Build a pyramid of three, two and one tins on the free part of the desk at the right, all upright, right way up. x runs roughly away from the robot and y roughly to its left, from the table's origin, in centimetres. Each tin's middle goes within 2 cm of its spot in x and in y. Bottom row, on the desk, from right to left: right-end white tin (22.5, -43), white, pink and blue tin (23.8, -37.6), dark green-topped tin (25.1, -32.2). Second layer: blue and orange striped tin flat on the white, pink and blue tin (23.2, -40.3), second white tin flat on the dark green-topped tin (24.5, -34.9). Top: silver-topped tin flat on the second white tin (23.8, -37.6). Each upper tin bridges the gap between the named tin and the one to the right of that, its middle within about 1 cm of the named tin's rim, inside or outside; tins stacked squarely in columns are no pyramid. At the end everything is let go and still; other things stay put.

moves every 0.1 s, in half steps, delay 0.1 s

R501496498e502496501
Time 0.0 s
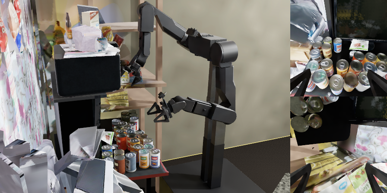C520 R468652731446582480423443473099e505537740 L509666623412536470467499594100e622678652

R502488490498494499500e506490502 L499504504
R501472481496490501500e517474506 L499504504
R497446473492486504500e531456509 L499502504
R499428468490482503500e542442513
R506416466492478504500e553434517
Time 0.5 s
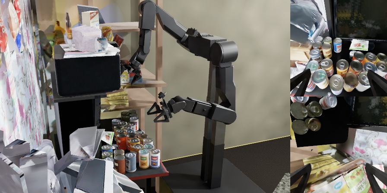C520 R469645727448581473424442470099e510531742 L509666623412536470467499594100e622678652

R509404465492474505500e562428523
R517394466492472505500e575424527
R525384471491472507500e588420532
R537378475493470508500e602420535
R548376485497468508500e613424539
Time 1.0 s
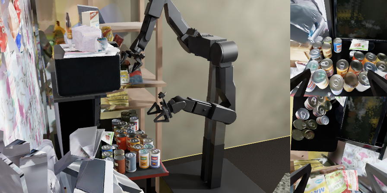C520 R474619719455577455436437457099e530513749 L509666623412536470467499594100e622678652

R555374495501468509500e627430544
R564374506503470510500e638438548
R573378516505472508500e647450551
R582386527509474510500e655462554
R586392538510476512500e662478557
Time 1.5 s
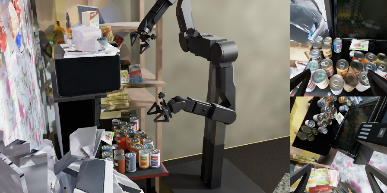C520 R491589721465577447453436439099e563500761 L509666623412536470467499594100e622678652

R594402547513480511500e666494558
R598412559513486511500e668510559
R600422564515490512500e668528559
R599434572515496512500e664544558
R599444574512500513500e657560555
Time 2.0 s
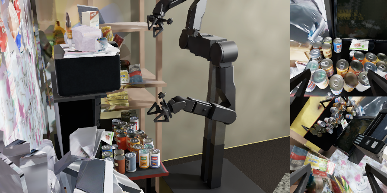C520 R516569736466581453466442426099e603503775 L509666623412536470467499594100e622678652

R598454576512504513500e650576550
R595464579510508512500e640588547
R592474576509510512500e625598541
R588484574504514512500e614606537
R583492571502516511500e603612533
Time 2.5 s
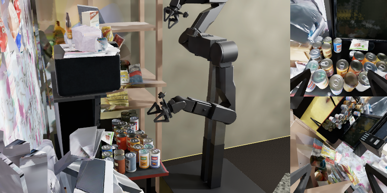C520 R541560754456582462467446423099e635524787 L509666623412536470467499594100e622678652

R578500567500518511500e588614528
R571506558496518511500e575612523
R564510551494518511500e563610519
R558514546492518510500e550604514
R550516539493516508500e541594511
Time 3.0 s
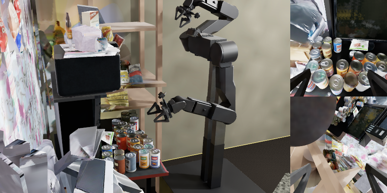C520 R559562769444576468459441430099e654552794 L509666623412536470467499594100e622678652

R543516533493514508500e532586505
R535514528491512507500e525572503
R526512522494510506500e519560501
R519512518495508502500e513542500
R511508510497506501500e507524498
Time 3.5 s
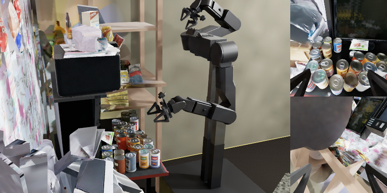C520 R566564774439572468458435437099e659566796 L509666623412536470467499594100e622678652

R504506506e505512498
R501504504
R501504503
hold
R501502503
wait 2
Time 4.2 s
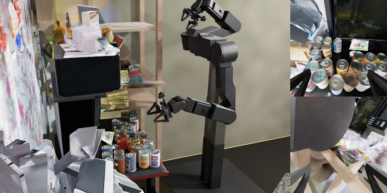C520 R567565774438572468457435437099e660568796 L509666623412536470467499594100e622678652

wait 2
R499502504499502497500e498496499
R494506506495502492500e495480502
R486512510492502482500e485458505
R476520513488502470500e475432510
R469528516485502458500e461402514
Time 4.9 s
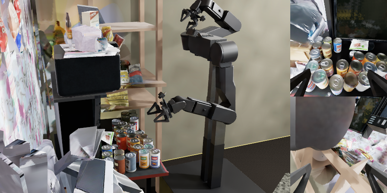C520 R565567777443575466450435443099e657563796 L509666623412536470467499594100e622678652

R467538520482504451500e447388517
R468546523480508444500e434382518
R473556526480510437500e417374517
R480562527478512432500e400372517
R491568524475518427500e386376514
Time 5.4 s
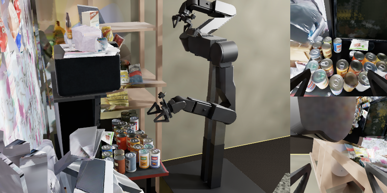C520 R559580784481586453416461461099e639535798 L509666623412536470467499594100e622678652

R503572527479522422500e370380512
R518572526482526421500e356390509
R533568525483530419500e347404506
R548560522485534418500e340420506
R558550517488536417500e334436506
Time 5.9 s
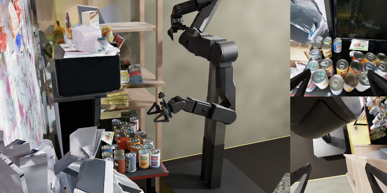C520 R565595790519579441402513485099e612514799 L509666623412536470467499594100e622678652

R565538513491536420500e335454504
R572524511496536424500e339470503
R574508508499536427500e351484501
R571496503499536432500e361498503
R565488498502532437500e370508506
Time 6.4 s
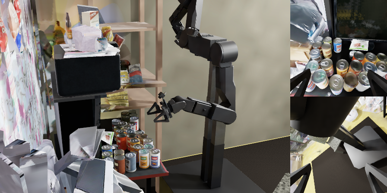C520 R582599792541557428427567512099e578506800 L509666623412536470467499594100e622678652

R557482495503530444500e385514505
R545478493504526453500e405518504
R536478494504520459500e421518505
R525482494503514469500e440518506
R516488497501508481500e457514506
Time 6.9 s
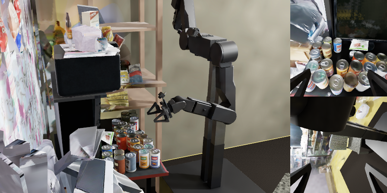C520 R593595791543544421459587526099e559508800 L509666623412536470467499594100e622678652

R507494498500504489500e475508504
R501498498498502493500
hold
hold
hold
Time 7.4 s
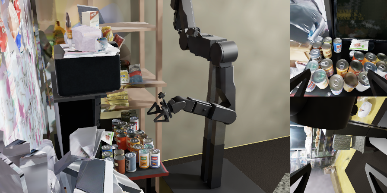C520 R594594791544543421462589527099e556509800 L509666623412536470467499594100e622678652

hold
hold
hold
R500502500e499502502
R497508501497498503500e497506509
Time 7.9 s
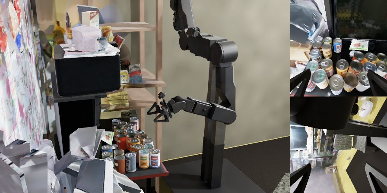C520 R594594791544542421464589526099e554510802 L509666623412536470467499594100e622678652

R495516502492496505500e492514521
R493526502487494508500e488522534
R490536498483494513500e484532545
R486546497479492516500e481540553
R486552493477492517500e478550560
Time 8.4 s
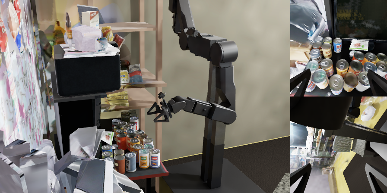C520 R592601790544536418456588515099e551517810 L509666623412536470467499594100e622678652

R483560489474490520500e475560568
R477566481470492523500e475570570
R474574473467492526500e473584573
R471578464466494528500e473596573
R466580452463500531500e474606571
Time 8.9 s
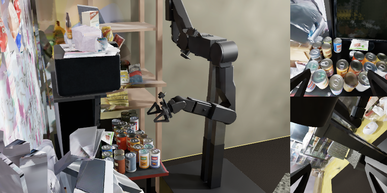C520 R588618784541523412439579491099e544536827 L509666623412536470467499594100e622678652

R464580440462502533500e476618566
R461578426463506531500e478628560
R454574415464512534500e482638551
R452566404464518534500e483646541
R447558394463522531500e487654529
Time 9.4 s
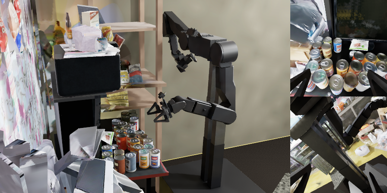C520 R579637765528504404419554479099e538569840 L509666623412536470467499594100e622678652

R444548386464526528500e490662516
R439538380467530526500e496666501
R436528379470534523500e499664485
R434518378471538515500e505666470
R432506377472540511500e508664454
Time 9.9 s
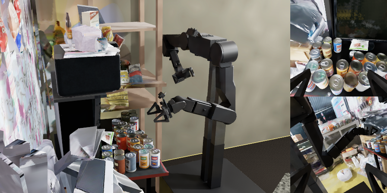C520 R566646735499482402407537494099e538609839 L509666623412536470467499594100e622678652

R427500380476542508500e513658441
R427492386478542501500e516650427
R426486394480542497500e521640414
R427480401481542493500e522628404
R429478408485540488500e524618394
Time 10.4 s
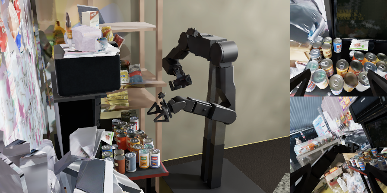C520 R551646708462469413413543523099e543647821 L509666623412536470467499594100e622678652

R435478415487538483500e526604386
R439476421488536481500e527590380
R444474424487532478500e528578376
R449474430490528475500e527564378
R454478439492524474500e526550382
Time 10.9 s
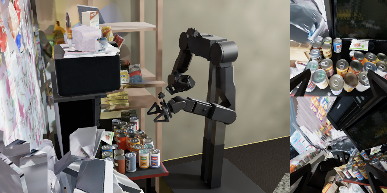C520 R540643689433478429435564542099e553670792 L509666623412536470467499594100e622678652

R463476444491520473500e525538386
R467478450494518475500e523528389
R472478454494516476500e521520395
R477478458493514478500e518512402
R479480463497512480500e516506414
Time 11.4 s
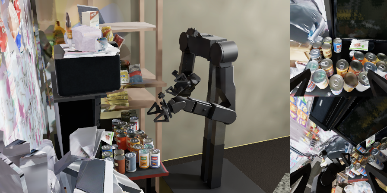C520 R538640676421495439460580545099e562678767 L509666623412536470467499594100e622678652

R480484467496508482500e512502426
R482484472497506486500e507498439
R481490482500506489500e503496452
R482488485498506493500e498496463
R481492493499506497500e494496476
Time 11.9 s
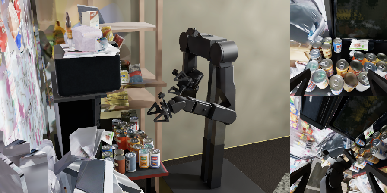C520 R539638670420506440474586544099e566679753 L509666623412536470467499594100e622678652

R480494497e489498490
R478498501501504503500
R478498501501504503500
R478496501501504504500
R478496501501504504500
R485500501
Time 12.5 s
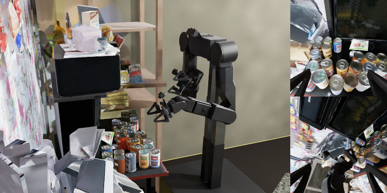C520 R537637669419506441474586544099e566678751 L509666623412536470467499594100e622678652

R491502501
R496502501
hold
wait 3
R495498492501498503500e489498494
R481494470502492507500e462492486
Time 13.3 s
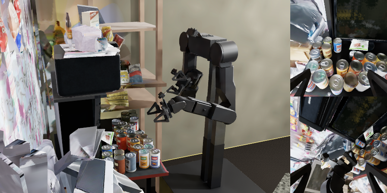C520 R536637669419506441474586544099e562677749 L509666623412536470467499594100e622678652

R457484442500486513500e426482475
R433472420502482518500e393468466
R410460408503482522500e371452457
R396442400503480522500e361434456
R382426402503480522500e359416455
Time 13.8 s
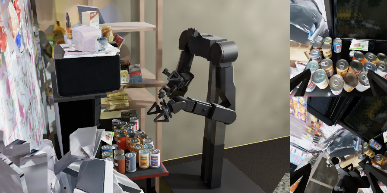C520 R519627645435495424452580535099e536665742 L509666623412536470467499594100e622678652

R380404409499482519500e364402459
R382392425500486517500e380392463
R398384440499486515500e398394469
R418390455497488509500e421404478
R438410471497492508500e444424484
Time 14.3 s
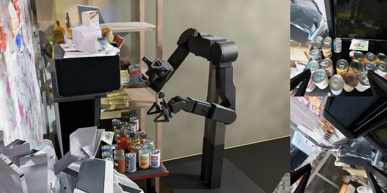C520 R498602629449487415439575525099e512646734 L509666623412536470467499594100e622678652

R461446484498496506500e469454491
R483484494e491484497
R496506499
R501506498
R501506498
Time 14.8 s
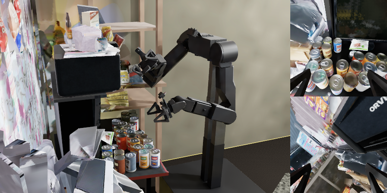C520 R493595627451486414437574524099e505635733 L509666623412536470467499594100e622678652

R500506500
R500506500
R502504501
R502504501
R502504501
hold
R496528492510500495500e496496501
R480604478539498486500e485480507
R457706478575498474500e469460516
R424790517606506466500e454438528
R431692532570510483500e467456522
R414698586574518478500e468452524
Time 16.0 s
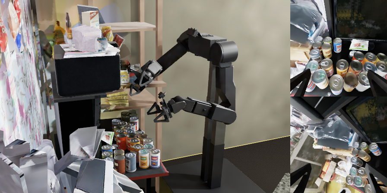C520 R482639628453543423455563563099e500629736 L509666623412536470467499594100e622678652

R410736654599528457500e461434524
R417670627574524478500e472450518
R397634673567538480500e472452530
R424620704572544465500e472442524
R422596710570546470500e475442521
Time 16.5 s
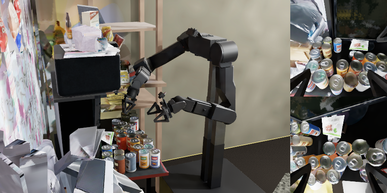C520 R470680662469592478489520597099e494619742 L509666623412536470467499594100e622678652

R428548663545538487500e482460525
R460514575520516499500e491480512
R488502515506500502500
R499500497503496503500
R498498499504496506500
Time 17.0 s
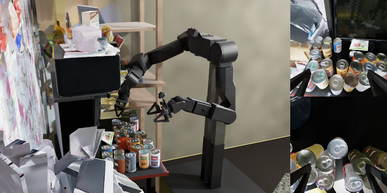C520 R461687684475597501508502600099e491613745 L509666623412536470467499594100e622678652

R498498499502496505500
R492508497503498503479
R490518498504500501479
R485520499503502503489
R487514506
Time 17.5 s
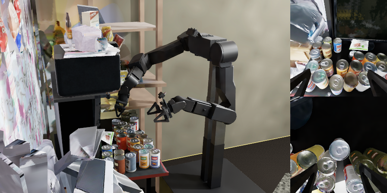C520 R459688682473596501508501600077e492613743 L509666623412536470467499594100e622678652

R492516510
R494518506502504501500
R492522505
R494524504
R498526506
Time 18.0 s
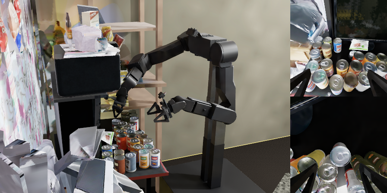C520 R457689682472596501509502600077e492614742 L509666623412536470467499594100e622678652

R501524509
R507522509
R510520508
R510520508
R508520507
R510520508
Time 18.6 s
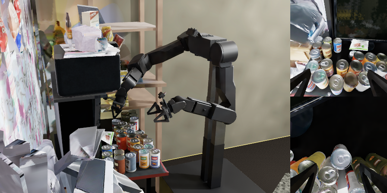C520 R456690682472596501510502600077e492614741 L509666623412536470467499594100e622678652

R507514505
R504506501
hold
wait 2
R494516504
R489530507
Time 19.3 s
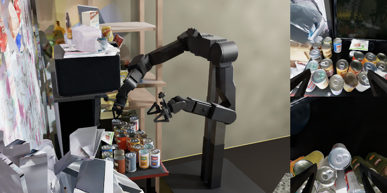C520 R456692682472596501509501600077e493615741 L509666623412536470467499594100e622678652

R494530511
R497526509
R493520502
R493520502
R497518503
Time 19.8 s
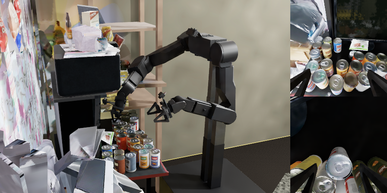C520 R454698683472596502509501600077e494617739 L509666623412536470467499594100e622678652

R499518504
R499516502
R499516502
R499518502
R499514502
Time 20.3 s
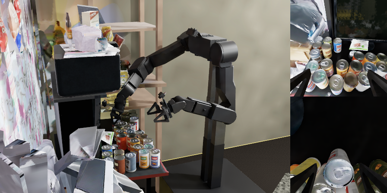C520 R454702683472596502509501600077e495619738 L509666623412536470467499594100e622678652

R501508503
hold
hold
hold
R500500500501502498460
R500500500501502498460
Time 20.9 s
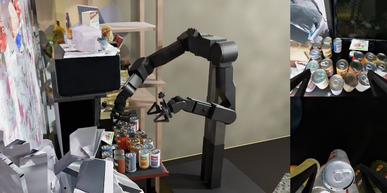C520 R454703684473596502510500600064e495619738 L509666623412536470467499594100e622678652

R500500500500500500460
R501498498500500500460
R500500500500500500460
R500500500500500500460
R493482508
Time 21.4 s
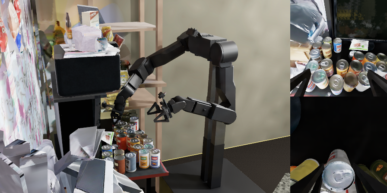C520 R454703684473596503510500599052e495619738 L509666623412536470467499594100e622678652

R486464516
R467456537499502502490
R443448556499506504490
R438444554498506506490
R439450550498514506490
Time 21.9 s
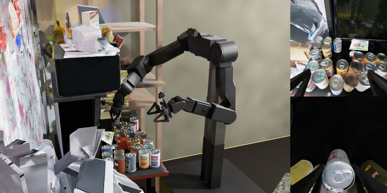C520 R449699693474596505513498599052e493617744 L509666623412536470467499594100e622678652

R447460547497518503490
R443462552495524502490
R433468563495526502490
R424472568494528504490
R430478564496526505490e497494520
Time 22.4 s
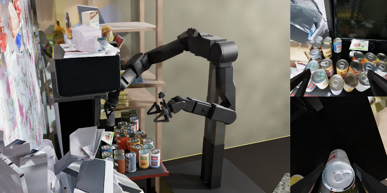C520 R440697706475596510526497597052e491614749 L509666623412536470467499594100e622678652

R443488552495522502490e498500512
R453500541495516502490
R465504536496514501490
R476502525496512501490
R487508512496508501490
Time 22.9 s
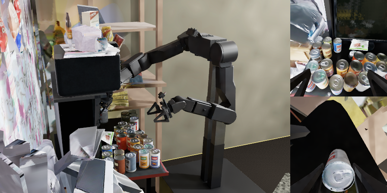C520 R430697716474596512536498593052e491614750 L509666623412536470467499594100e622678652

R492514504496506499490
R496516501494506498490
R494510498496504501490
R494504500
R494504498
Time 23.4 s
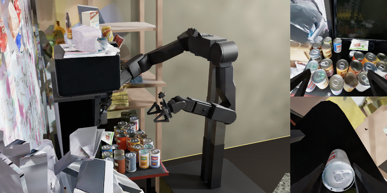C520 R429701718474596512537499593052e492616749 L509666623412536470467499594100e622678652

R496506494
R496510492
R498506493
R497502497
hold
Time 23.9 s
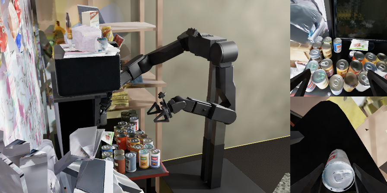C520 R429703717474596511537499593052e492617747 L509666623412536470467499594100e622678652

hold
hold
hold
hold
R501500498496504499519
R503500497498502499519
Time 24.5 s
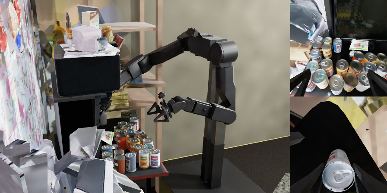C520 R428703718474596511538500592052e492617747 L509666623412536470467499594100e622678652

R501500496498500499518
hold
hold
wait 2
R505480498
R510458495
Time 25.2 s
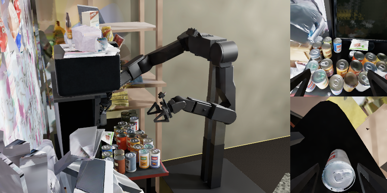C520 R430703717475596512539499592069e492617749 L509666623412536470467499594100e622678652

R522442476497490501500
R529434468497484503500
R533440444496474505500
R539452429494468506500
R538468442498470506500
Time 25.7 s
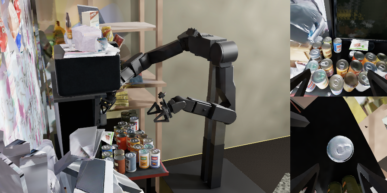C520 R439694709474596507527500596069e491615756 L509666623412536470467499594100e622678652

R543478452501472504490
R542482462504472506490
R539482463504472506494
R542482460502470505500
R542480456502470507500
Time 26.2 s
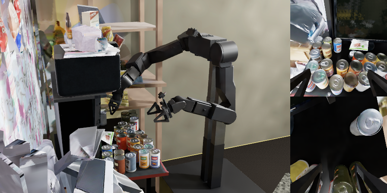C520 R453692696472596499503502600059e490614755 L509666623412536470467499594100e622678652

R539478457502472507500
R540478455504470508500
R545480446504468508500
R546482444502470505500
R544484450501472504500
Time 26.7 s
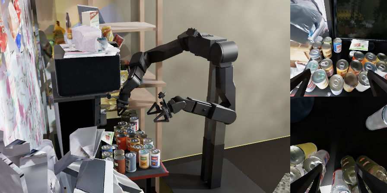C520 R463690686470595494484501599059e490613752 L509666623412536470467499594100e622678652

R533486463502474507500
R526488469502478505500
R523490472502482505500
R511488483502488505500
R501500492502492505500
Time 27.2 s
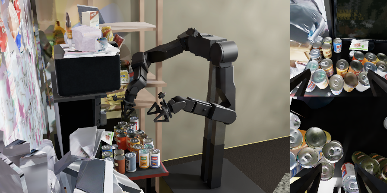C520 R471689678470595488470502595059e491613748 L509666623412536470467499594100e622678652

R491508497504494506500
R490512498505496504500
R491516501505496504500
R490518505
R491518507
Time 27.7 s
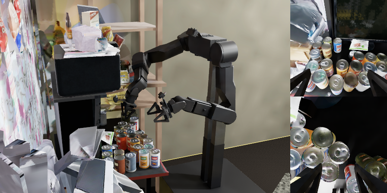C520 R470690675469594487467502594059e491613746 L509666623412536470467499594100e622678652

R492520504
R498520506
R501518509
R502516511
R500514513
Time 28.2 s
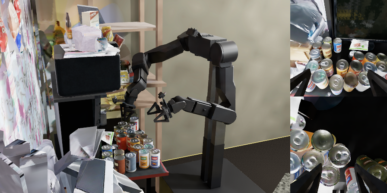C520 R469691674468594486467502594059e491613745 L509666623412536470467499594100e622678652

R500512511
R500508506
R499504504
hold
hold
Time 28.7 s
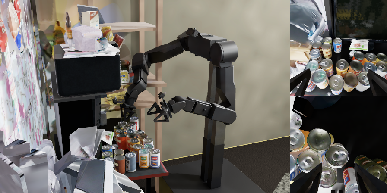C520 R469693676468594488466500594059e492614744 L509666623412536470467499594100e622678652

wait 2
R496514499
R493526495
R494532500
R495526502
R493518502
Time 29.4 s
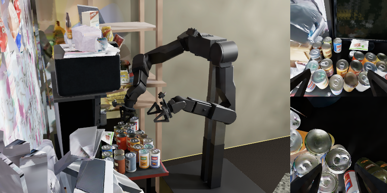C520 R468697675468594488466500594059e493616743 L509666623412536470467499594100e622678652

R492514499
R496516499
R498518499
R496518501
R496514501
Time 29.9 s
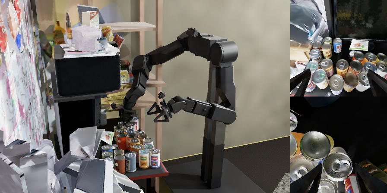C520 R466701674468594488466500594059e493617741 L509666623412536470467499594100e622678652

R497508501
hold
hold
hold
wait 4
R500500500500498500460
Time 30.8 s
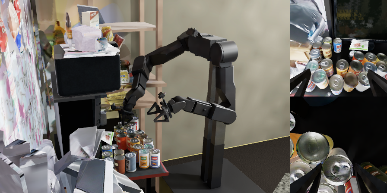C520 R466702674468594488466500594059e494618741 L509666623412536470467499594100e622678652

R500500500500498500460
R499500502500500500460
R499500502500500500460
R501500503500500500460
R491482512
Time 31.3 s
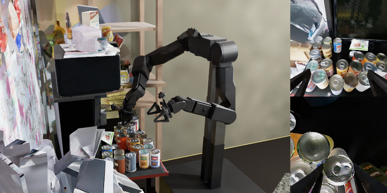C520 R466702674468594488466500594052e493618742 L509666623412536470467499594100e622678652

R482466519
R462456535500504500490
R438448548499512504490
R433446539496514505490
R445450529497524503490
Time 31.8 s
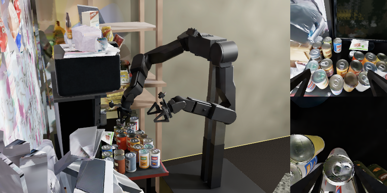C520 R460698683468594492470498595052e492615746 L509666623412536470467499594100e622678652

R453454519495534502490
R448454513490540503490
R445460516490542503490
R449474522494542500490
R451480523494544500490
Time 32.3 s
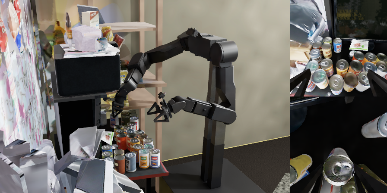C520 R450693692465594503500497600052e491614749 L509666623412536470467499594100e622678652

R450492526494544500490
R450504533492542497490
R467502522494528498490
R472504519494524498490
R473506516494522498490
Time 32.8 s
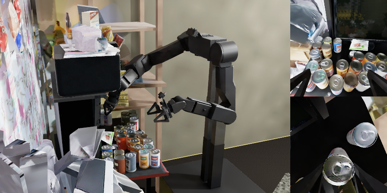C520 R440694700466593511527498596052e492616746 L509666623412536470467499594100e622678652

R471508515494522498490
R479512511494516498490
R485514505494512498490
R494514500494510498490
R495510496494508498490
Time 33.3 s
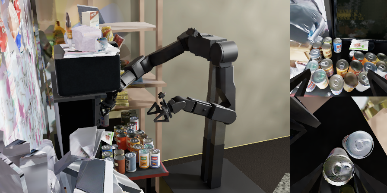C520 R436698704467593515536498593052e493618743 L509666623412536470467499594100e622678652

R496504492494506498490
R496504492494506500490
R497506490494504500490
R501510492494504498490
R501506492494504498490
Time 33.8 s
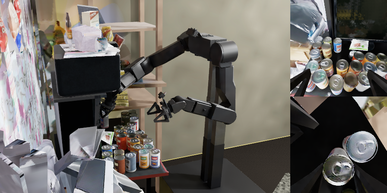C520 R435701704467593515538499593052e494619741 L509666623412536470467499594100e622678652

R502500490494502498490
R501500492
R501500492
R503500492
R503500492
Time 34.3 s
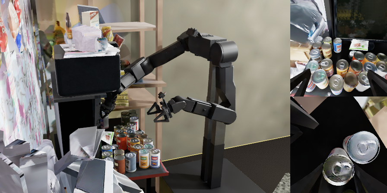C520 R435702704467593514538499593052e494619741 L509666623412536470467499594100e622678652

R503500492
R503500492
R502498494
R502498494
R501498496
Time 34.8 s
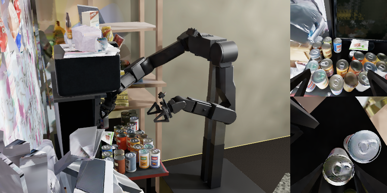C520 R435702704468594513538500592052e494619741 L509666623412536470467499594100e622678652

hold
hold
hold
R498500499500500500521
R500500500500500500521
R501498498500500500519
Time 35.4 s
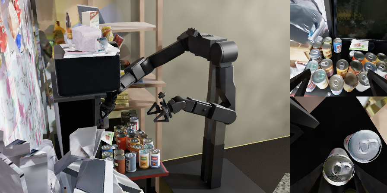C520 R435702703468594513538500592069e494620741 L509666623412536470467499594100e622678652

hold
hold
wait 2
R505478498
R512458496
R526454469496488499500
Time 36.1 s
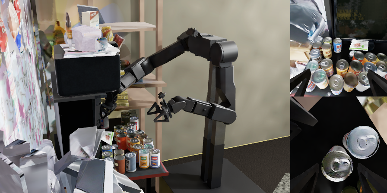C520 R439700702470594514539499592071e494619741 L509666623412536470467499594100e622678652

R537462458495482496500
R537464452495478496500
R538470448497474497500
R538478459501474498500
R546484461501474496500
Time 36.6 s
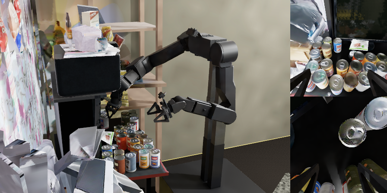C520 R452695690476597504522501597071e493618744 L509666623412536470467499594100e622678652

R527488478503482499500
R527486478503480499500
R539484474501474496500
R550484467501470496500
R555486473502470494500
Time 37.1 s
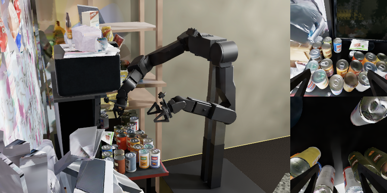C520 R463694683482598500506501600071e493616743 L509666623412536470467499594100e622678652

R557488478504470495500
R549488482503472497500
R554488486504470495500
R561488490504468495500
R553490494503472497500
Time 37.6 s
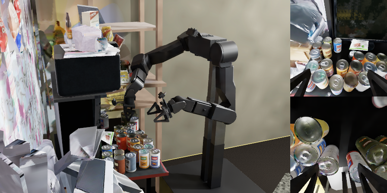C520 R478692677490599497484502599071e492614742 L509666623412536470467499594100e622678652

R555492501506472496500
R558494510506470494500
R552492510506472496500
R553494517505472498500 L494504506501506498461
R559494526508470496500 L485506512501510496461
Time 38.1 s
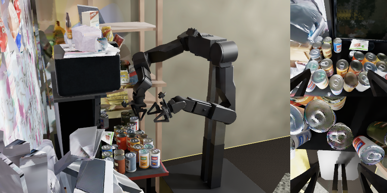C520 R494691675498600497462502593071e492611741 L509666624412536471468499595086e622678652

R556494527508472496500 L481506512501510496476
R556494529507472498500e495490507 L474508514500516494500
R557496536508472496500e497492509 L467514520499522491500
R558500538508472496500 L466514517499520491500
R560502545508472496500 L465516519500520489500
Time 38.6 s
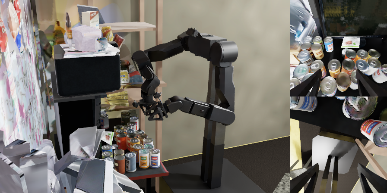C520 R512690681506600501441502581071e491609741 L502669630410542486484498599061e617677646

R558498546507472498500 L464518523500522489500
R556496550509472499500 L462518522500524489500
R531498537506482502500 L476512508498514493500
R531498539506482502500 L476512508496514492500
R540498549506478500500 L474518518497520490500
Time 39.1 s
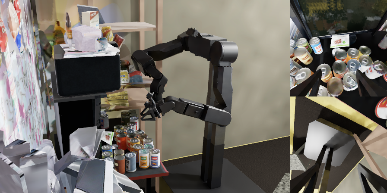C520 R524689687509599505429503571071e491609741 L495671635412548499498499600061e610675640

R551500559508474501500 L463516521497522490500
R530498545506482502500 L476510508498512493500
R530498545506482502500 L474516512498514493500
R537500552506480502500 L471522521497522490500
R546500559508476501500 L463520521496524488500
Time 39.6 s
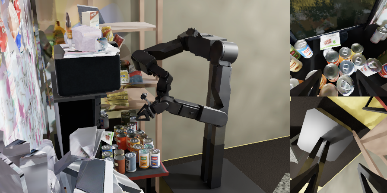C520 R537688697510599511418502557071e491609740 L487675642417554516518499598061e601672634

R548500560508476501500 L454518522496526488500
R549500558506476500500 L451528529495532485500
R535502538504482499500 L446534531494534483500
R516502521502490501500 L446534525492532482500
R498504510 L447536528491532484500
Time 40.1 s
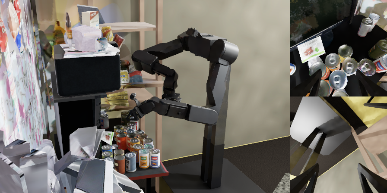C520 R544687705509598515412501548071e492609739 L476679651429562534543500590061e586666627

R498506510 L449538530491532484500
R498506510 L468528518496518488500
R498506510 L470524517497514490500
R499504508 L474528531498518493500
R499502504 L468528531497516490500
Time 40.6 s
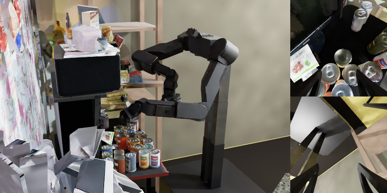C520 R544688706508598515412500547071e492609739 L467685656443570544562501579061e571657624

L474514520498510495500
L484518514499506497500
L491526512
L493524514
L492516516
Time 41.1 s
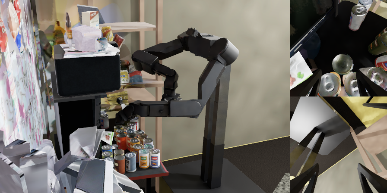C520 R544688706508598516412500547071e492609739 L464690658446571545564501577061e565654624

L490510516
L489510513499502497500
L489512513
L489508513
L496504511
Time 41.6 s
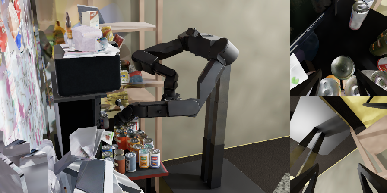C520 R544688706508598515412500547071e492609739 L462692659447572545565500576061e563653625

L498502510
L497500508
L497500509
L497500508
L497500508
L499498504
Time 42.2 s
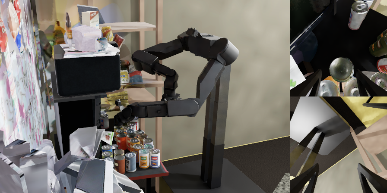C520 R544688706508598515412500547071e492609739 L462692660447572545565500576061e562653626

hold
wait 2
L501512504
L500522506
L503530510
L505526508
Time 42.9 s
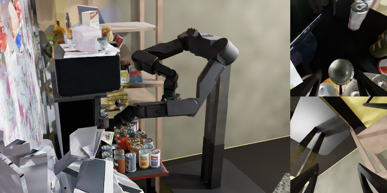C520 R544688706508598515412500547071e492609739 L462695661447572545565501576061e562653627

L502520507
L499520508
L497520508
L495516507
L494512504
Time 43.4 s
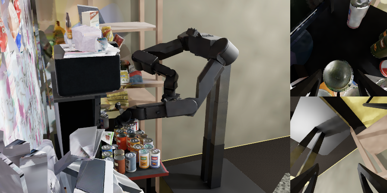C520 R544688706508598515412500547071e492609739 L461699663447572545565500576061e561653628

L497508503
L499504502
hold
hold
hold
L500502500500500500460
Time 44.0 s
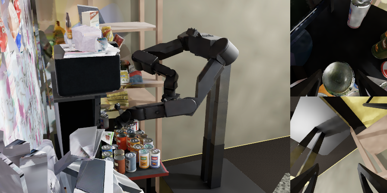C520 R544688706508598515412500547071e492609739 L461699663447572545565500576061e560652628

L500502500500500500460
L500500500500500500460
L502502501500500500460
L502502501500500500460
L495486507
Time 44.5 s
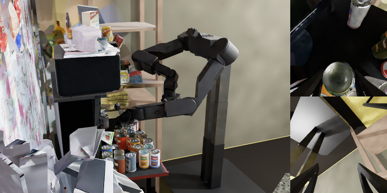C520 R544688706508598515412500547071e492609739 L460699663447572545565500576052e559652629

L490470516
L474460535
L459454553502496505490
L458454551504498506490
L456464550504486506490
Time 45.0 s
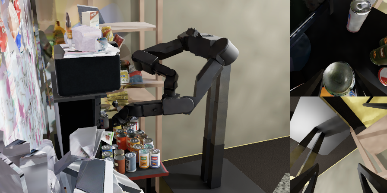C520 R544688706508598515412500547071e492609739 L456695672448573544564500577052e556652634

L457482537501470503490
L461492560503470503490
L463498578505476504490
L477500562506486502490
L480504544504490499490
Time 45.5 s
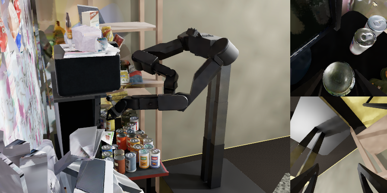C520 R544688706508598515412500547071e492609739 L445693685437572530544501590052e550652647

L476508525503490499490e475480516
L477506523503492499490e472474513
L481492523
L485496518499498502490
L490506511
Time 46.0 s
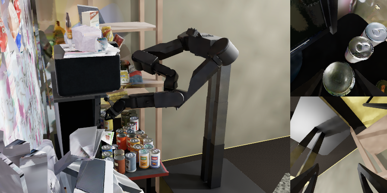C520 R544688706508598515412500547071e492609739 L442696689436572527539500592052e546650652

L491510507
L494508506
L493500502
L493498502e489484490
L492500504e489484490
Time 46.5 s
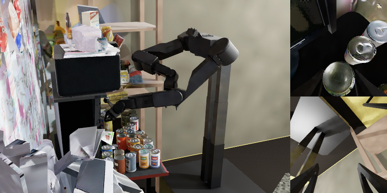C520 R544688706508598515412500547071e492609739 L441699692437572528539499592052e544648653

L495506492497502503490
L494504487
L498504487
L500504487
L502504490
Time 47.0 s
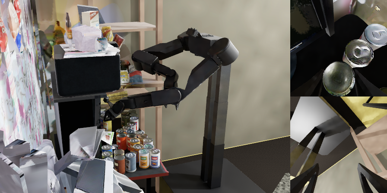C520 R544688706508598515412500547071e492609739 L441699691436572528539500592052e543646653

L502504490
L502504490
L500502494
L502502494
L502502494
L500502494
L500502494
L500502494
L502502494
L502502494
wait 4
L500500500498500499514
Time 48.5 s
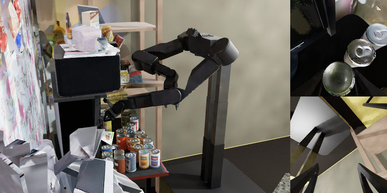C520 R544688706508598515412500547071e492609739 L440699690436571527539500592052e543646653

L500500500498500499510
L499500502500500500509
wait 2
L499498504
L513484498
L528468493
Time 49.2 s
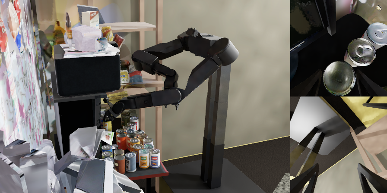C520 R544688706508598515412500547071e492609739 L442699689437574526539500592061e548651650

L549456471505494510500
L564456453506486517500
L578462437509482522500
L581464434508480524500e618564451
L583460430506480524500e613550454
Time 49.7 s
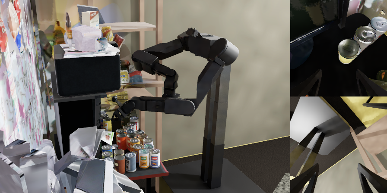C520 R544688706508598515412500547071e492609739 L457693676427565519525500597061e566662642

L582460432504484523500
L584462433505486521500
L585464431504488518500
L583466424503490516500
L583466424502494511500
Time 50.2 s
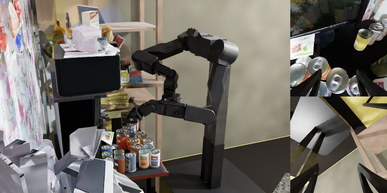C520 R544688706508598515412500547071e492609739 L477686657416553511513500599061e592669631

L585468424501498509500
L586468423499500508500
L585472424499506504500
L582474426498510499500
L570474432496512499500e572458443
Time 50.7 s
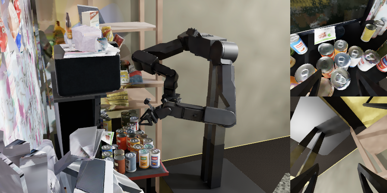C520 R544688706508598515412500547071e492609739 L498680639415550514516499599061e614665618

L560478441497514497500e559458449
L545486459498512495500
L534490465495510496500
L518494485
L508500495
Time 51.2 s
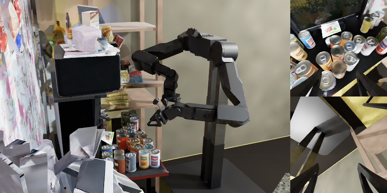C520 R544688706508598515412500547071e492609739 L507677629418553521525501597061e624656608

L504502506
L504502506
L504502506
L502502505
L501500503
L501500503
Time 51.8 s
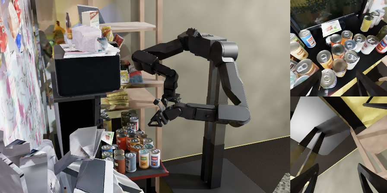C520 R544688706508598515412500547071e492609739 L508677629418553521526501597061e624656607

hold
R496500492e500498500
R489504466492502497500e499500504
R474506431480504497500e498504510
R448506398473508499500e498508516
R425500377468510499500e498512523
R401502375465510502500e499518527
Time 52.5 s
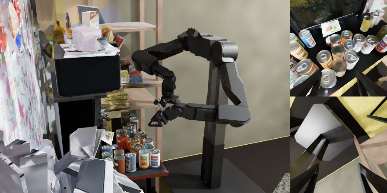C520 R537688685511599495410512542071e492610740 L508677629418553521526501597061e624656607

R378498383468510505500e498520533
R355496401473512509500e498520535
R343494417474510512500e500522534
R333496446482508515500e500522536
R330500476490510516500e500522536
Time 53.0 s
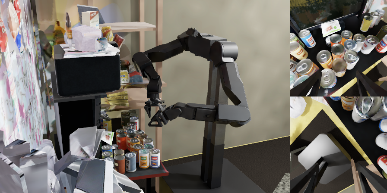C520 R506686662501596473407511534071e491614745 L508677629418553521526501597061e624656607

R339504499496510516500e500520534
R358508516502508513500e502520530
R382512527503510510500e503518527
R408512530504510508500e502514524
R438512529503508503500e501510520
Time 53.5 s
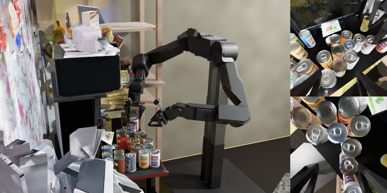C520 R480686664490596474406499534071e492616750 L508677629418553521526501597061e624656607

R468508518501508498500e502508513
R483504513499506497500
R488504509
R488504510498506499500
R488504510501506498500
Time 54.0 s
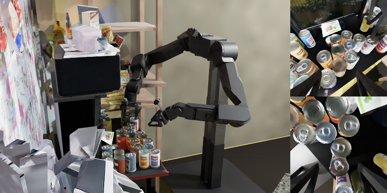C520 R478687664490596474406499534071e492617751 L508677629418553521526501597061e624656607

R490504509
R491502507
R494500506
R499500504
hold
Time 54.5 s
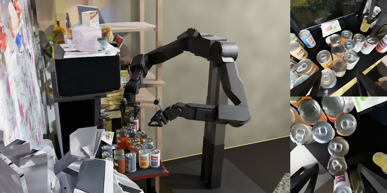C520 R477687665490596474407500536071e492617751 L508677629418553521526501597061e624656607

hold
hold
R499510496498498499507
R498518493498498499507
R498522495500498500500
R499514496
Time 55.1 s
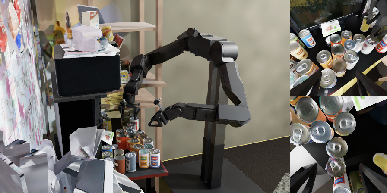C520 R476690666491596474407501536077e492618751 L508677629418553521526501597061e624656607

R502510490
R505512487
R505516487502496501500
R509520488502494501500
R505516491
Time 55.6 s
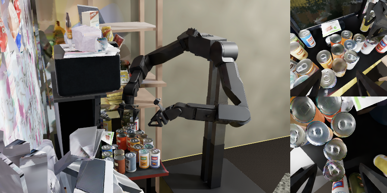C520 R475692665491596473406501535077e492619750 L508677629418553521526501597061e624656607

R506512494
R508508495
R509506493
R511506493
R511506493
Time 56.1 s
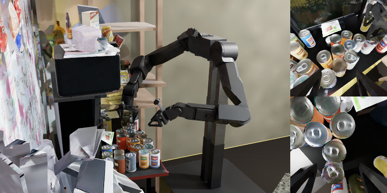C520 R475692664491596473407501535077e493619750 L508677629418553521526501597061e624656607

R508506496
R506506500
R502504501
hold
hold
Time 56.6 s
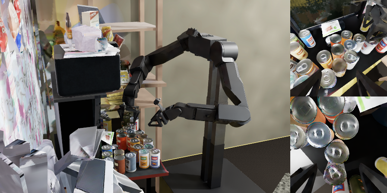C520 R476693664491596474406500534077e493620748 L508677629418553521526501597061e624656607

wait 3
R499520496
R499536491
R504536495
R503534499
R494526498
R495526496
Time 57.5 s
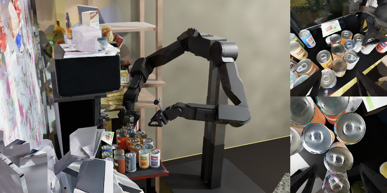C520 R475700662491596473406500534077e495623745 L508677629418553521526501597061e624656607

R499520497
R501518498
R498516499
R498518499
R501520498
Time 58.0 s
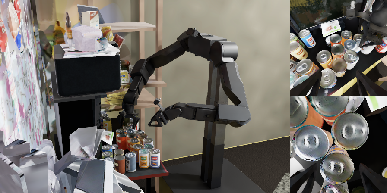C520 R475704661491596473406500534077e496624742 L508677629418553521526501597061e624656607

R501518498
R503514499
R499508502
R499504502
hold
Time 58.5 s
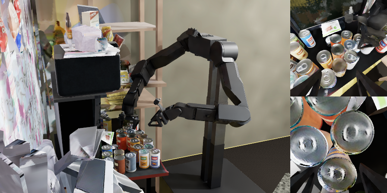C520 R475706660491596474406500534077e497625741 L508677629418553521526501597061e624656607

hold
hold
R502502501500500500460
R500500500500500500460
R500500500500500500460
R500500500500500500460
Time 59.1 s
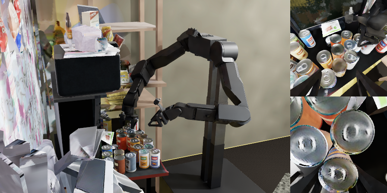C520 R475706660491596474406500534052e497625741 L508677629418553521526501597061e624656607

R500500500500500500460
R500500500500500500460
R498478495
R494456487
R491428488
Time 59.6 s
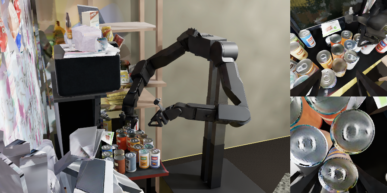C520 R476706661491597476406500534052e496624741 L508677629418553521526501597061e624656607

R490406486
R486386486492498504490
R479384494492500504490
R480386497490506503490
R482386496490508503490
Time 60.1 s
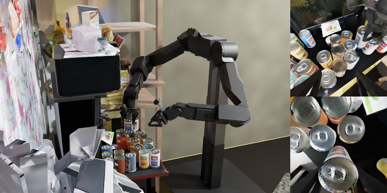C520 R476689662491597479407499536052e493618745 L508677629418553521526501597061e624656607

R478414503489520502490
R467440509490532503490
R467464520493538502490
R471472521492540499490
R473472522492538499490
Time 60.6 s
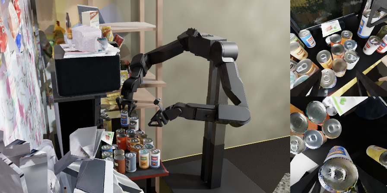C520 R470681666482596480419497559052e492616749 L508677629418553521526501597061e624656607

R474480525494538500490
R471482526494538500490
R470480525494538500490
R466478528494538500490
R464480529494540500490
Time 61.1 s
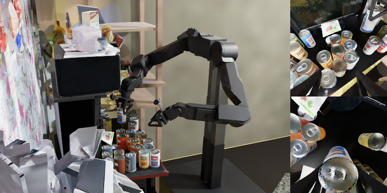C520 R465681674477597487444498582052e492618751 L508677629418553521526501597061e624656607

R461482532494540500490
R457482536494540500490
R453484541496542501490
R450484544495544502490
R449486547495544502490
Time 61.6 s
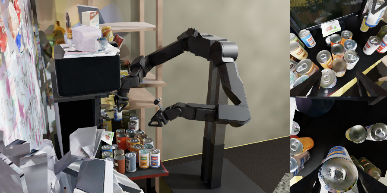C520 R458681682474596495475498597052e492620752 L508677629418553521526501597061e624656607

R449486547496542501490
R442486553496542501490
R438484558496544501490
R439486563496540501490
R436486564496536501490
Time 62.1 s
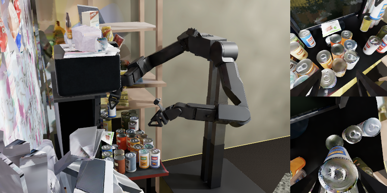C520 R447680694472596504507498600052e493620753 L508677629418553521526501597061e624656607

R445486557496530501490
R451486552496524501490
R456484544494518500490
R458484540494516500490
R467484533496514501490
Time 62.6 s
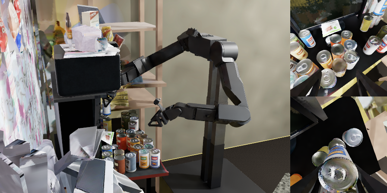C520 R439682705474596508522498597052e492620755 L508677629418553521526501597061e624656607

R474490525496512501490
R477494517493508502490
R480498514494508500490
R483498513494508500490
R486498510494506500490
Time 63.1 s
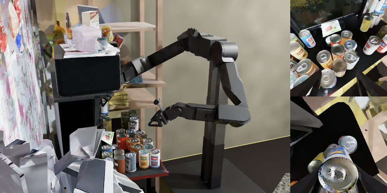C520 R435682709473596510527498596052e492620756 L508677629418553521526501597061e624656607

R492500505494504498490
R493502502494504498490
R493504502494504500490
R497502497494504500490
R499500496494502498490
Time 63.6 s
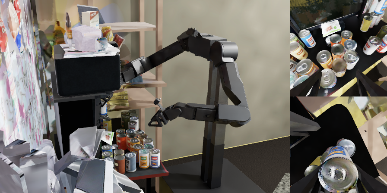C520 R433684710472595510528498596052e493621756 L508677629418553521526501597061e624656607

R501500496494502498490
R501500496494502498490
R501502496495504496490
R501500496495504496490
hold
hold
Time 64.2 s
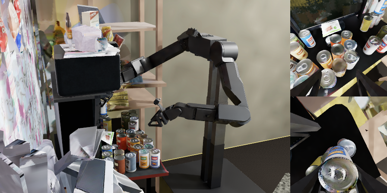C520 R433684710473596508529500596052e493622756 L508677629418553521526501597061e624656607

hold
hold
R501500498500500500525
R501500496500500500525
R501500498500500500523
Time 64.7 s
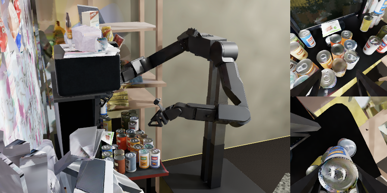C520 R434684709473596508529500596071e493622756 L508677629418553521526501597061e624656607

R499498502500500500505
R497498508
R495498507
R497498503
R511482500498500495500
R525466494496500488500
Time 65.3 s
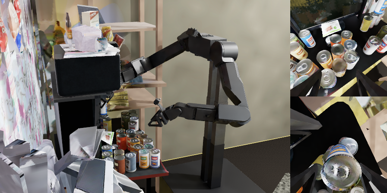C520 R436685708477597507530500595075e493621756 L508677629418553521526501597061e624656607

R533460478496494492500
R539462463499488496500
R531468460499486497500
R528484457501484503500
R535500451501484504500
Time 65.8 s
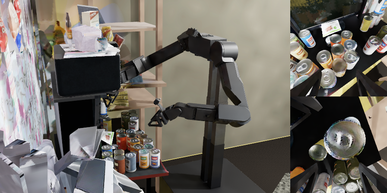C520 R445681704486599504527500596075e492620756 L508677629418553521526501597061e624656607

R549510437501480503500
R537508450501484503500
R545522457503484499500
R549526460504484499500
R558528451504482499500
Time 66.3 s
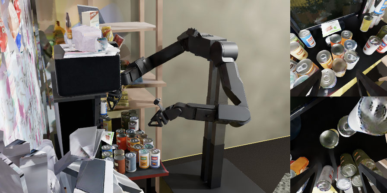C520 R453683694486599501518501598075e493622752 L508677629418553521526501597061e624656607

R546518455502484501500
R547516459502482501500
R549518465502482501500
R564524457503478499500
R552518463503482499500
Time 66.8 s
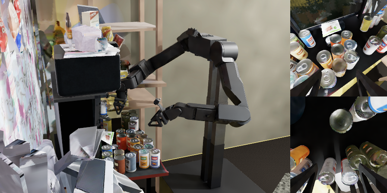C520 R465687684488599499506502600075e495626748 L508677629418553521526501597061e624656607

R551514465503480499500
R553514470503480499500
R570522466503476497500
R556518469503480499500
R558514474503478497500
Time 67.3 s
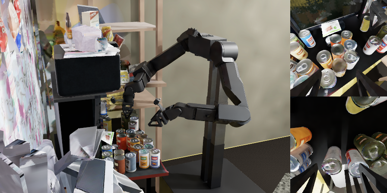C520 R478691677492600498492501600075e498628744 L508677629418553521526501597061e624656607

R564512481504476495500
R578516477503472492500
R557512483501480496500
R561512490504480495500
R571510498505474491500
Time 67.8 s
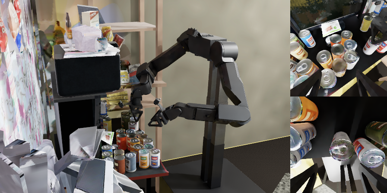C520 R489693674497600498480501598075e499630741 L508677629418553521526501597061e624656607

R577510498504470489500
R578508507506470489500
R580508519509472488500
R571506522506474489500
R560500533508474490500e485474505
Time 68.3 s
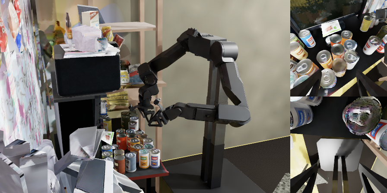C520 R507693674509600502459502591075e499629741 L508677629418553521526501597061e624656607

R565500545511474487500e481466506
R545492540508474495500
R536480536506476496500
R545486551511474493500
R547488553512474491500e482460504
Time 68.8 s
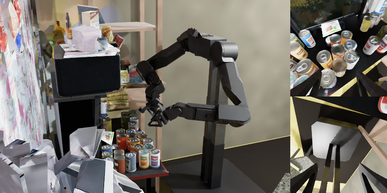C520 R523694683521597512444501583075e497626742 L508677629418553521526501597061e624656607

R542484554510476491500e480454503
R530480558510476497500
R538482565513476494500
R541484568513476492500 L493502514501500498512
R539482567513478492500 L487506529501502498512
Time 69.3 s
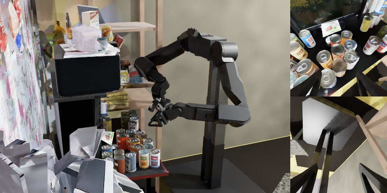C520 R537690697528592526429502570075e494619743 L508678630419554521526501597069e624657608

R534480572513478492500e485454501 L480504544502504501507
R518488549510484497500e487456495 L483498534
R506484547508484503500 L478496537499504502500
R521484559510482497500 L471500549
R534480576515478493500 L465502572502508501500
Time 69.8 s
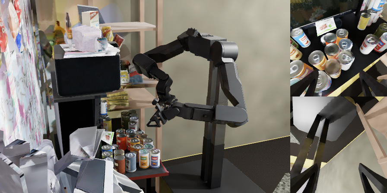C520 R544687708531588536422502562075e492615743 L505680637420556522527501596072e620659611

R515486552510486497500e491466495 L475498552504506501500
R511486551509488499500e492464493 L475500540500506500500
R510482561513484500500 L471506549496508499500
R528478576515480495500 L464508570498510499500
R518486556510486495500 L474506548503506499500
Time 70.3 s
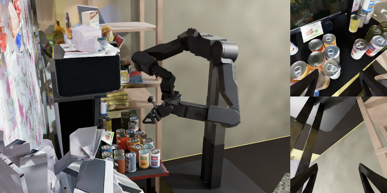C520 R551683721532582547415502553075e491612743 L500681652422556528534501594072e612664616

R514484556511486498500 L475512544501508496500
R514482567515486499500 L471516551498510495500
R522478574515482495500 L464512570498512495500
R517480564512484496500 L465514566499512496500
R510484555511488498500 L469518550499512497500
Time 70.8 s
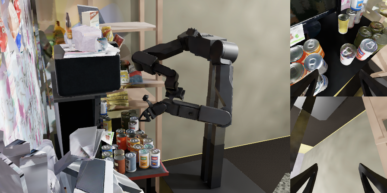C520 R557680732530576557411502545075e491612743 L495685664427559534542500591072e603666621

R507486545509490499500 L474520537497508497500
R505490540508492501500 L478516530497506497500
R500492530506494500500 L484508522
R499496521504496499500e498486493 L483510513
R495498515e498486493 L482512508
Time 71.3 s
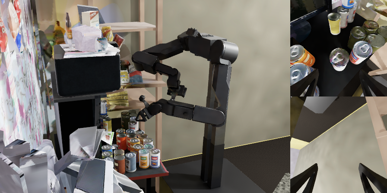C520 R560678738530573561409502542075e492612742 L492689670430561536545500589072e597667624

R488498509502496505500 L483514511
R487498508502498505500 L483510511
R489498507 L484510509
R492498505 L484510509
R497500503 L484510509500502500500
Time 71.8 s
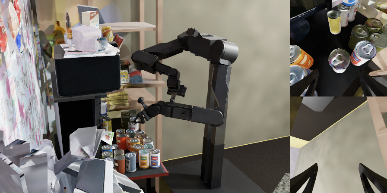C520 R559678739529573562409501541075e491611742 L490692671430561536545500589072e596668625

L487506506
L488500504
L490496505
L492496505
L492494505
L492496505
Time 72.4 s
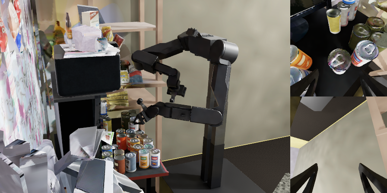C520 R559678740529572563409500541075e491610742 L489694672430562536546500589072e595668626

L492496504
L497498501
hold
hold
L492518505
L486534510
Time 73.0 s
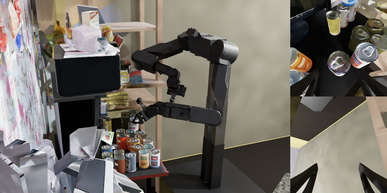C520 R559678740528572563409500541075e491610742 L487693672429561536546501589072e593668626

L490532509
L492528505
L487522502
L486524503
L490516505
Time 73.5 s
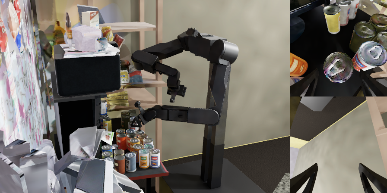C520 R559678740528572563409500541075e491610742 L484700674430561536546500589072e591668628

L493514502
L493512502
L492512504
L492512504
L492514504
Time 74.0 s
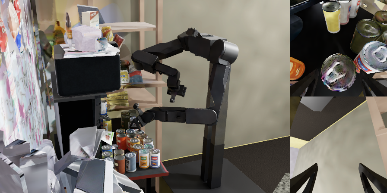C520 R559678740528572563409500541075e491610742 L483703675430561536546500589072e589668630

L493510502
L496506501
hold
hold
hold
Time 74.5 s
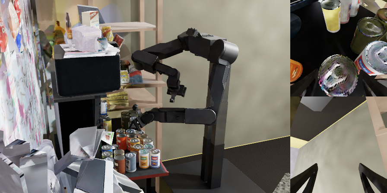C520 R559678740528572563409500541075e491610742 L482705676430562536546500589072e588668630

hold
L500498500500500500460
L500498500500500500460
L500498500500500500460
L500498500500500500460
L500498500500500500460
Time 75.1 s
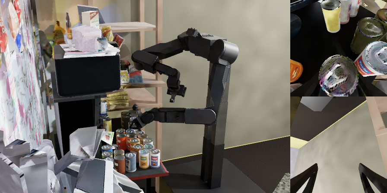C520 R559678740528572563409500541075e491610742 L482705676430562536546500589052e588668630

L500498500500500500460
L493476502
L485454505
L464430512
L441404521504500508490
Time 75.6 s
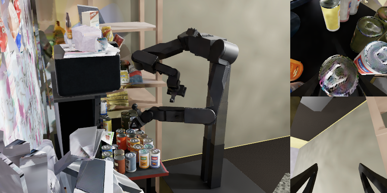C520 R559678740528572563409500541075e491610742 L480700677433566535547500588052e582666631

L418386528505504510490
L414390531503506510490
L422420527502506505490
L432448529502506501490
L441468523501504498490
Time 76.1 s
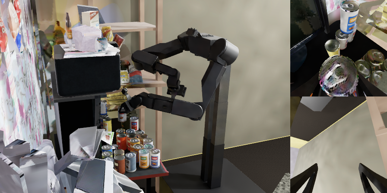C520 R559678740528572563409500541075e491610742 L462680685432562540551501586052e566660635

L459480513
L455484518500504500490
L446490525500506500490
L430486534500506500490
L455488520
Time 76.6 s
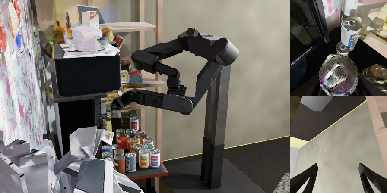C520 R559678740528572563409500541075e491610742 L450677690434562543555501584052e555653638

L460500515
L462516512501502498490
L458516517
L469504510
L479510505
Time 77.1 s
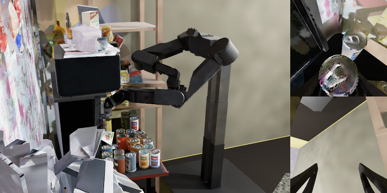C520 R559678740528572563409500541075e491610742 L441677694435562544556500583052e545645643

L486518503e480476501
L488520504e480474501
L490516498
L489508494498500499490
L494506500
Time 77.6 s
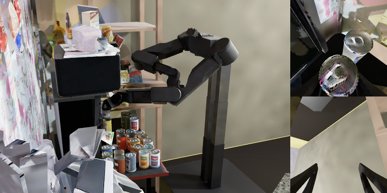C520 R559678740528572563409500541075e491610742 L439682695435562544556500583052e541641644

L495506502
L497508503
L497506503
L498504499
L501504498
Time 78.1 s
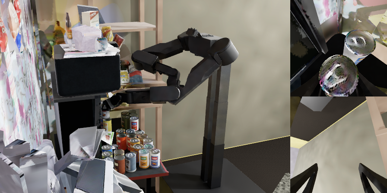C520 R559678740528572563409500541075e491610742 L438682696435561545557500582052e540640645

L501504498
L501504498
L501504498
L501504498
L501504498
hold
L501504498
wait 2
L503504499
hold
L501504498500500500522
L501502498500500500522
L503502499501500498520
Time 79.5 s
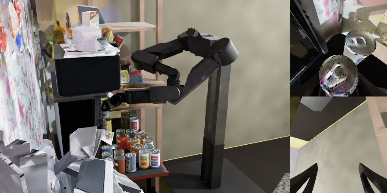C520 R559678740528572563409500541075e491610742 L438683695435562545557501582069e540640645

hold
L499494502
L498496499
hold
L512486490
L526474482
L538454471502500505500
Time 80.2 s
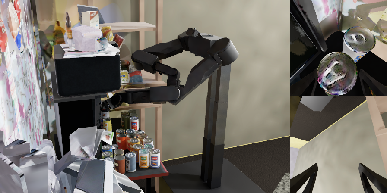C520 R559678740528572563409500541075e491610742 L440681696437563545558500581072e543643643

L547456458
L572472465509498512500
L591488478514500520500
L613518488516502521507
L616528487514502520507
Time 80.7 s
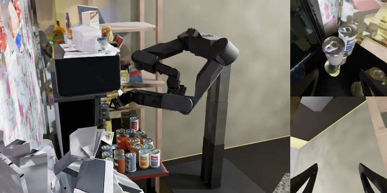C520 R559678740528572563409500541075e491610742 L459678689431553549558499582075e562655633

L612520485513502522500
L609516482515500523500
L609522482514500520500
L611530483512500519500
L592534487511500517500
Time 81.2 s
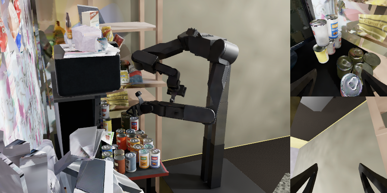C520 R559678740528572563409500541075e491610742 L485684686423531555558501581078e589666627

L575538493510500512500
L532538501504500506500
L499540508
L485528507
L484520509
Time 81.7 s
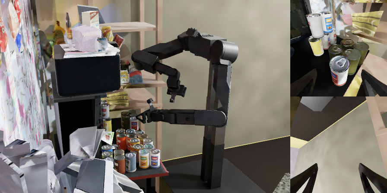C520 R559678740528572563409500541075e491610742 L493692686421525556558500581078e600669626

L488504509
L492502505
L494500504
L494498504
L494498504
L494496504
L497496503
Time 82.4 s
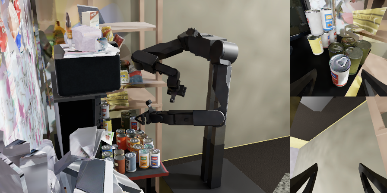C520 R559678740528572563409500541075e491610742 L492693687421525556558501581078e598669627

L499500502
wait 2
L488518509
L481534517
L484532514
L488528509
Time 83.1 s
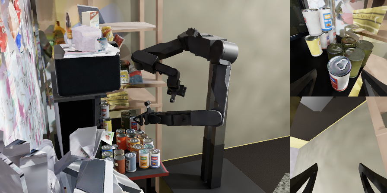C520 R559678740528572563409500541075e491610742 L489697690421524557559501581078e595669629

L486526503
L484526509
L490516509
L494516504
L493514502
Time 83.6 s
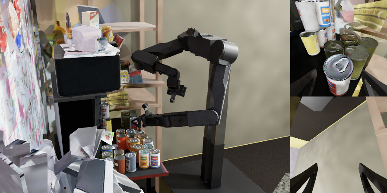C520 R559678740528572563409500541075e491610742 L486701692421524557559501581078e591670632

L492514505
L491512507
L492514505
L492514504
L496508501
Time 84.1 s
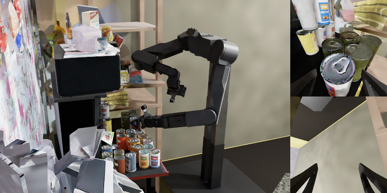C520 R559678740528572563409500541075e491610742 L484704693421524557559501581078e589670633

hold
hold
hold
L501502498500500500460
L501500498500500500460
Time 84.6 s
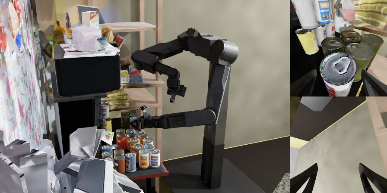C520 R559678740528572563409500541075e491610742 L484704693421524557559500581059e589670634

L501502498500500500460
L501500498500500500460
L501500498500500500460
L501500498500500500460
L501478498
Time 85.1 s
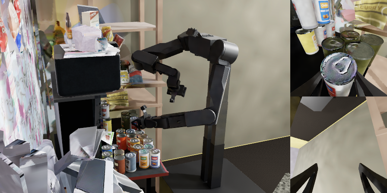C520 R559678740528572563409500541075e491610742 L484704693421524557559500581052e589670633

L501454498
L501432498
L499412496504498506490
L500406494504498508490
L504408495502500505490
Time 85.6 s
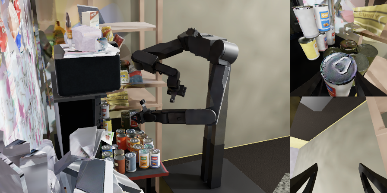C520 R559678740528572563409500541075e491610742 L483692694422527557559500581052e589669632

L501408498
L494404500502498507490
L465404526504498508490
L437402550504500508490
L412398566505500508490
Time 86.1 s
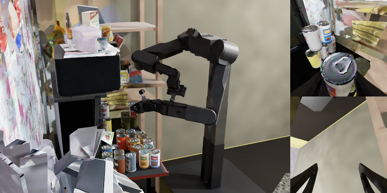C520 R559678740528572563409500541075e491610742 L479676697422529555558500582052e584668634

L408408565505500508490e402480560
L417440540
L426464518
L427470503
L449474499
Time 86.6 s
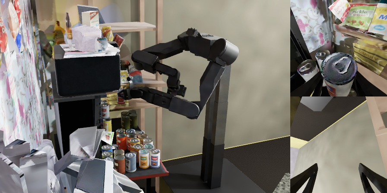C520 R559678740528572563409500541075e491610742 L460661707421525556558501582052e565663643

L449474501
L440476495
L422472487
L427472480502496501490e439444493
L441482481e450450490
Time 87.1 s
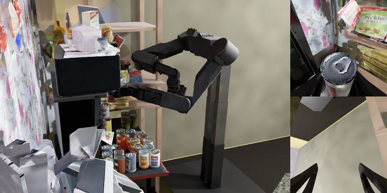C520 R559678740528572563409500541075e491610742 L445656705420524556557500582052e553654644

L457496484
L472500490
L480506497
L485506501
L484500503
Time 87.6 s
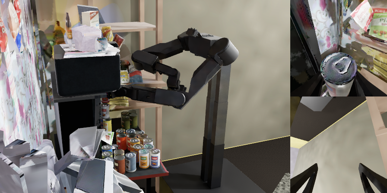C520 R559678740528572563409500541075e491610742 L438659702420526555556500583052e547647643

L485498501e482478496
L489494502e485480495
L494500500
L495504492
L496508494
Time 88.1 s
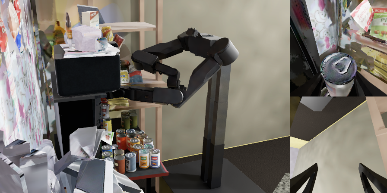C520 R559678740528572563409500541075e491610742 L436660703421524556557500582052e544645643

L497506497
hold
hold
hold
hold
L500502500500500500535
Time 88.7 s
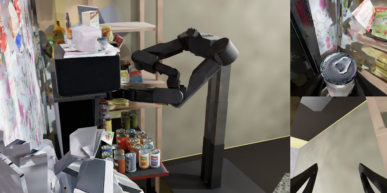C520 R559678740528572563409500541075e491610742 L436660702420524555557500582053e544645643

L500502500500500500535
L502502501500500500531
L502498501500500500511
hold
hold
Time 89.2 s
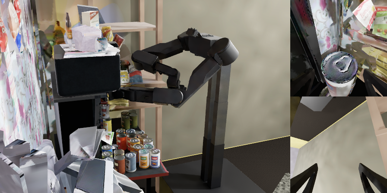C520 R559678740528572563409500541075e491610742 L436661702420524555557500582086e546646641

hold
L519496488
L537492475
L563486455
L576494432
L592494427
L602490435
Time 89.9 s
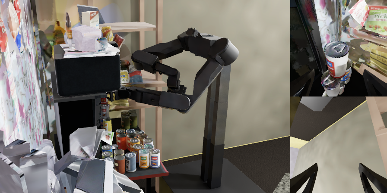C520 R559678740528572563409500541075e491610742 L450659694421526555557500582086e557652633

L598490442
L590492445
L570490455
L556492463
L535494474
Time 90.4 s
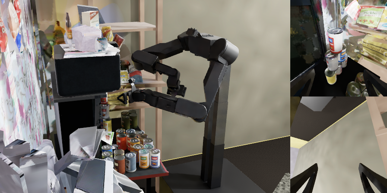C520 R559678740528572563409500541075e491610742 L469658684421524556558501582086e574659623

L525498479
L512500483
L507502486
L505504487
L505504487
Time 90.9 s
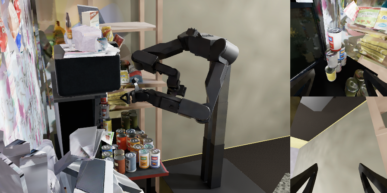C520 R559678740528572563409500541075e491610742 L471657683421524556558501582086e578659621

L505504487
L505504487
L503504491
L501502496
hold
hold
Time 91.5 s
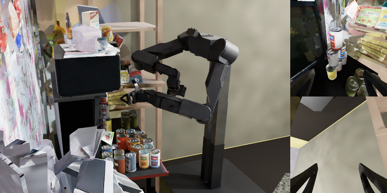C520 R559678740528572563409500541075e491610742 L472658681420524556557501582086e579659621

hold
hold
hold
hold
hold
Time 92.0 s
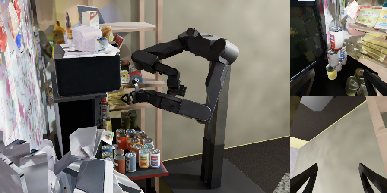C520 R559678740528572563409500541075e491610742 L472658681420524555557501582086e579659621

hold
hold
hold
hold
hold
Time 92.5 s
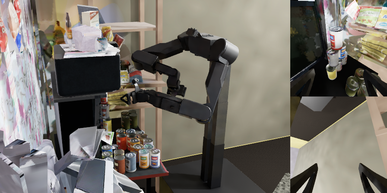C520 R559678740528572563409500541075e491610742 L472658681420524555557501582086e579659621

done
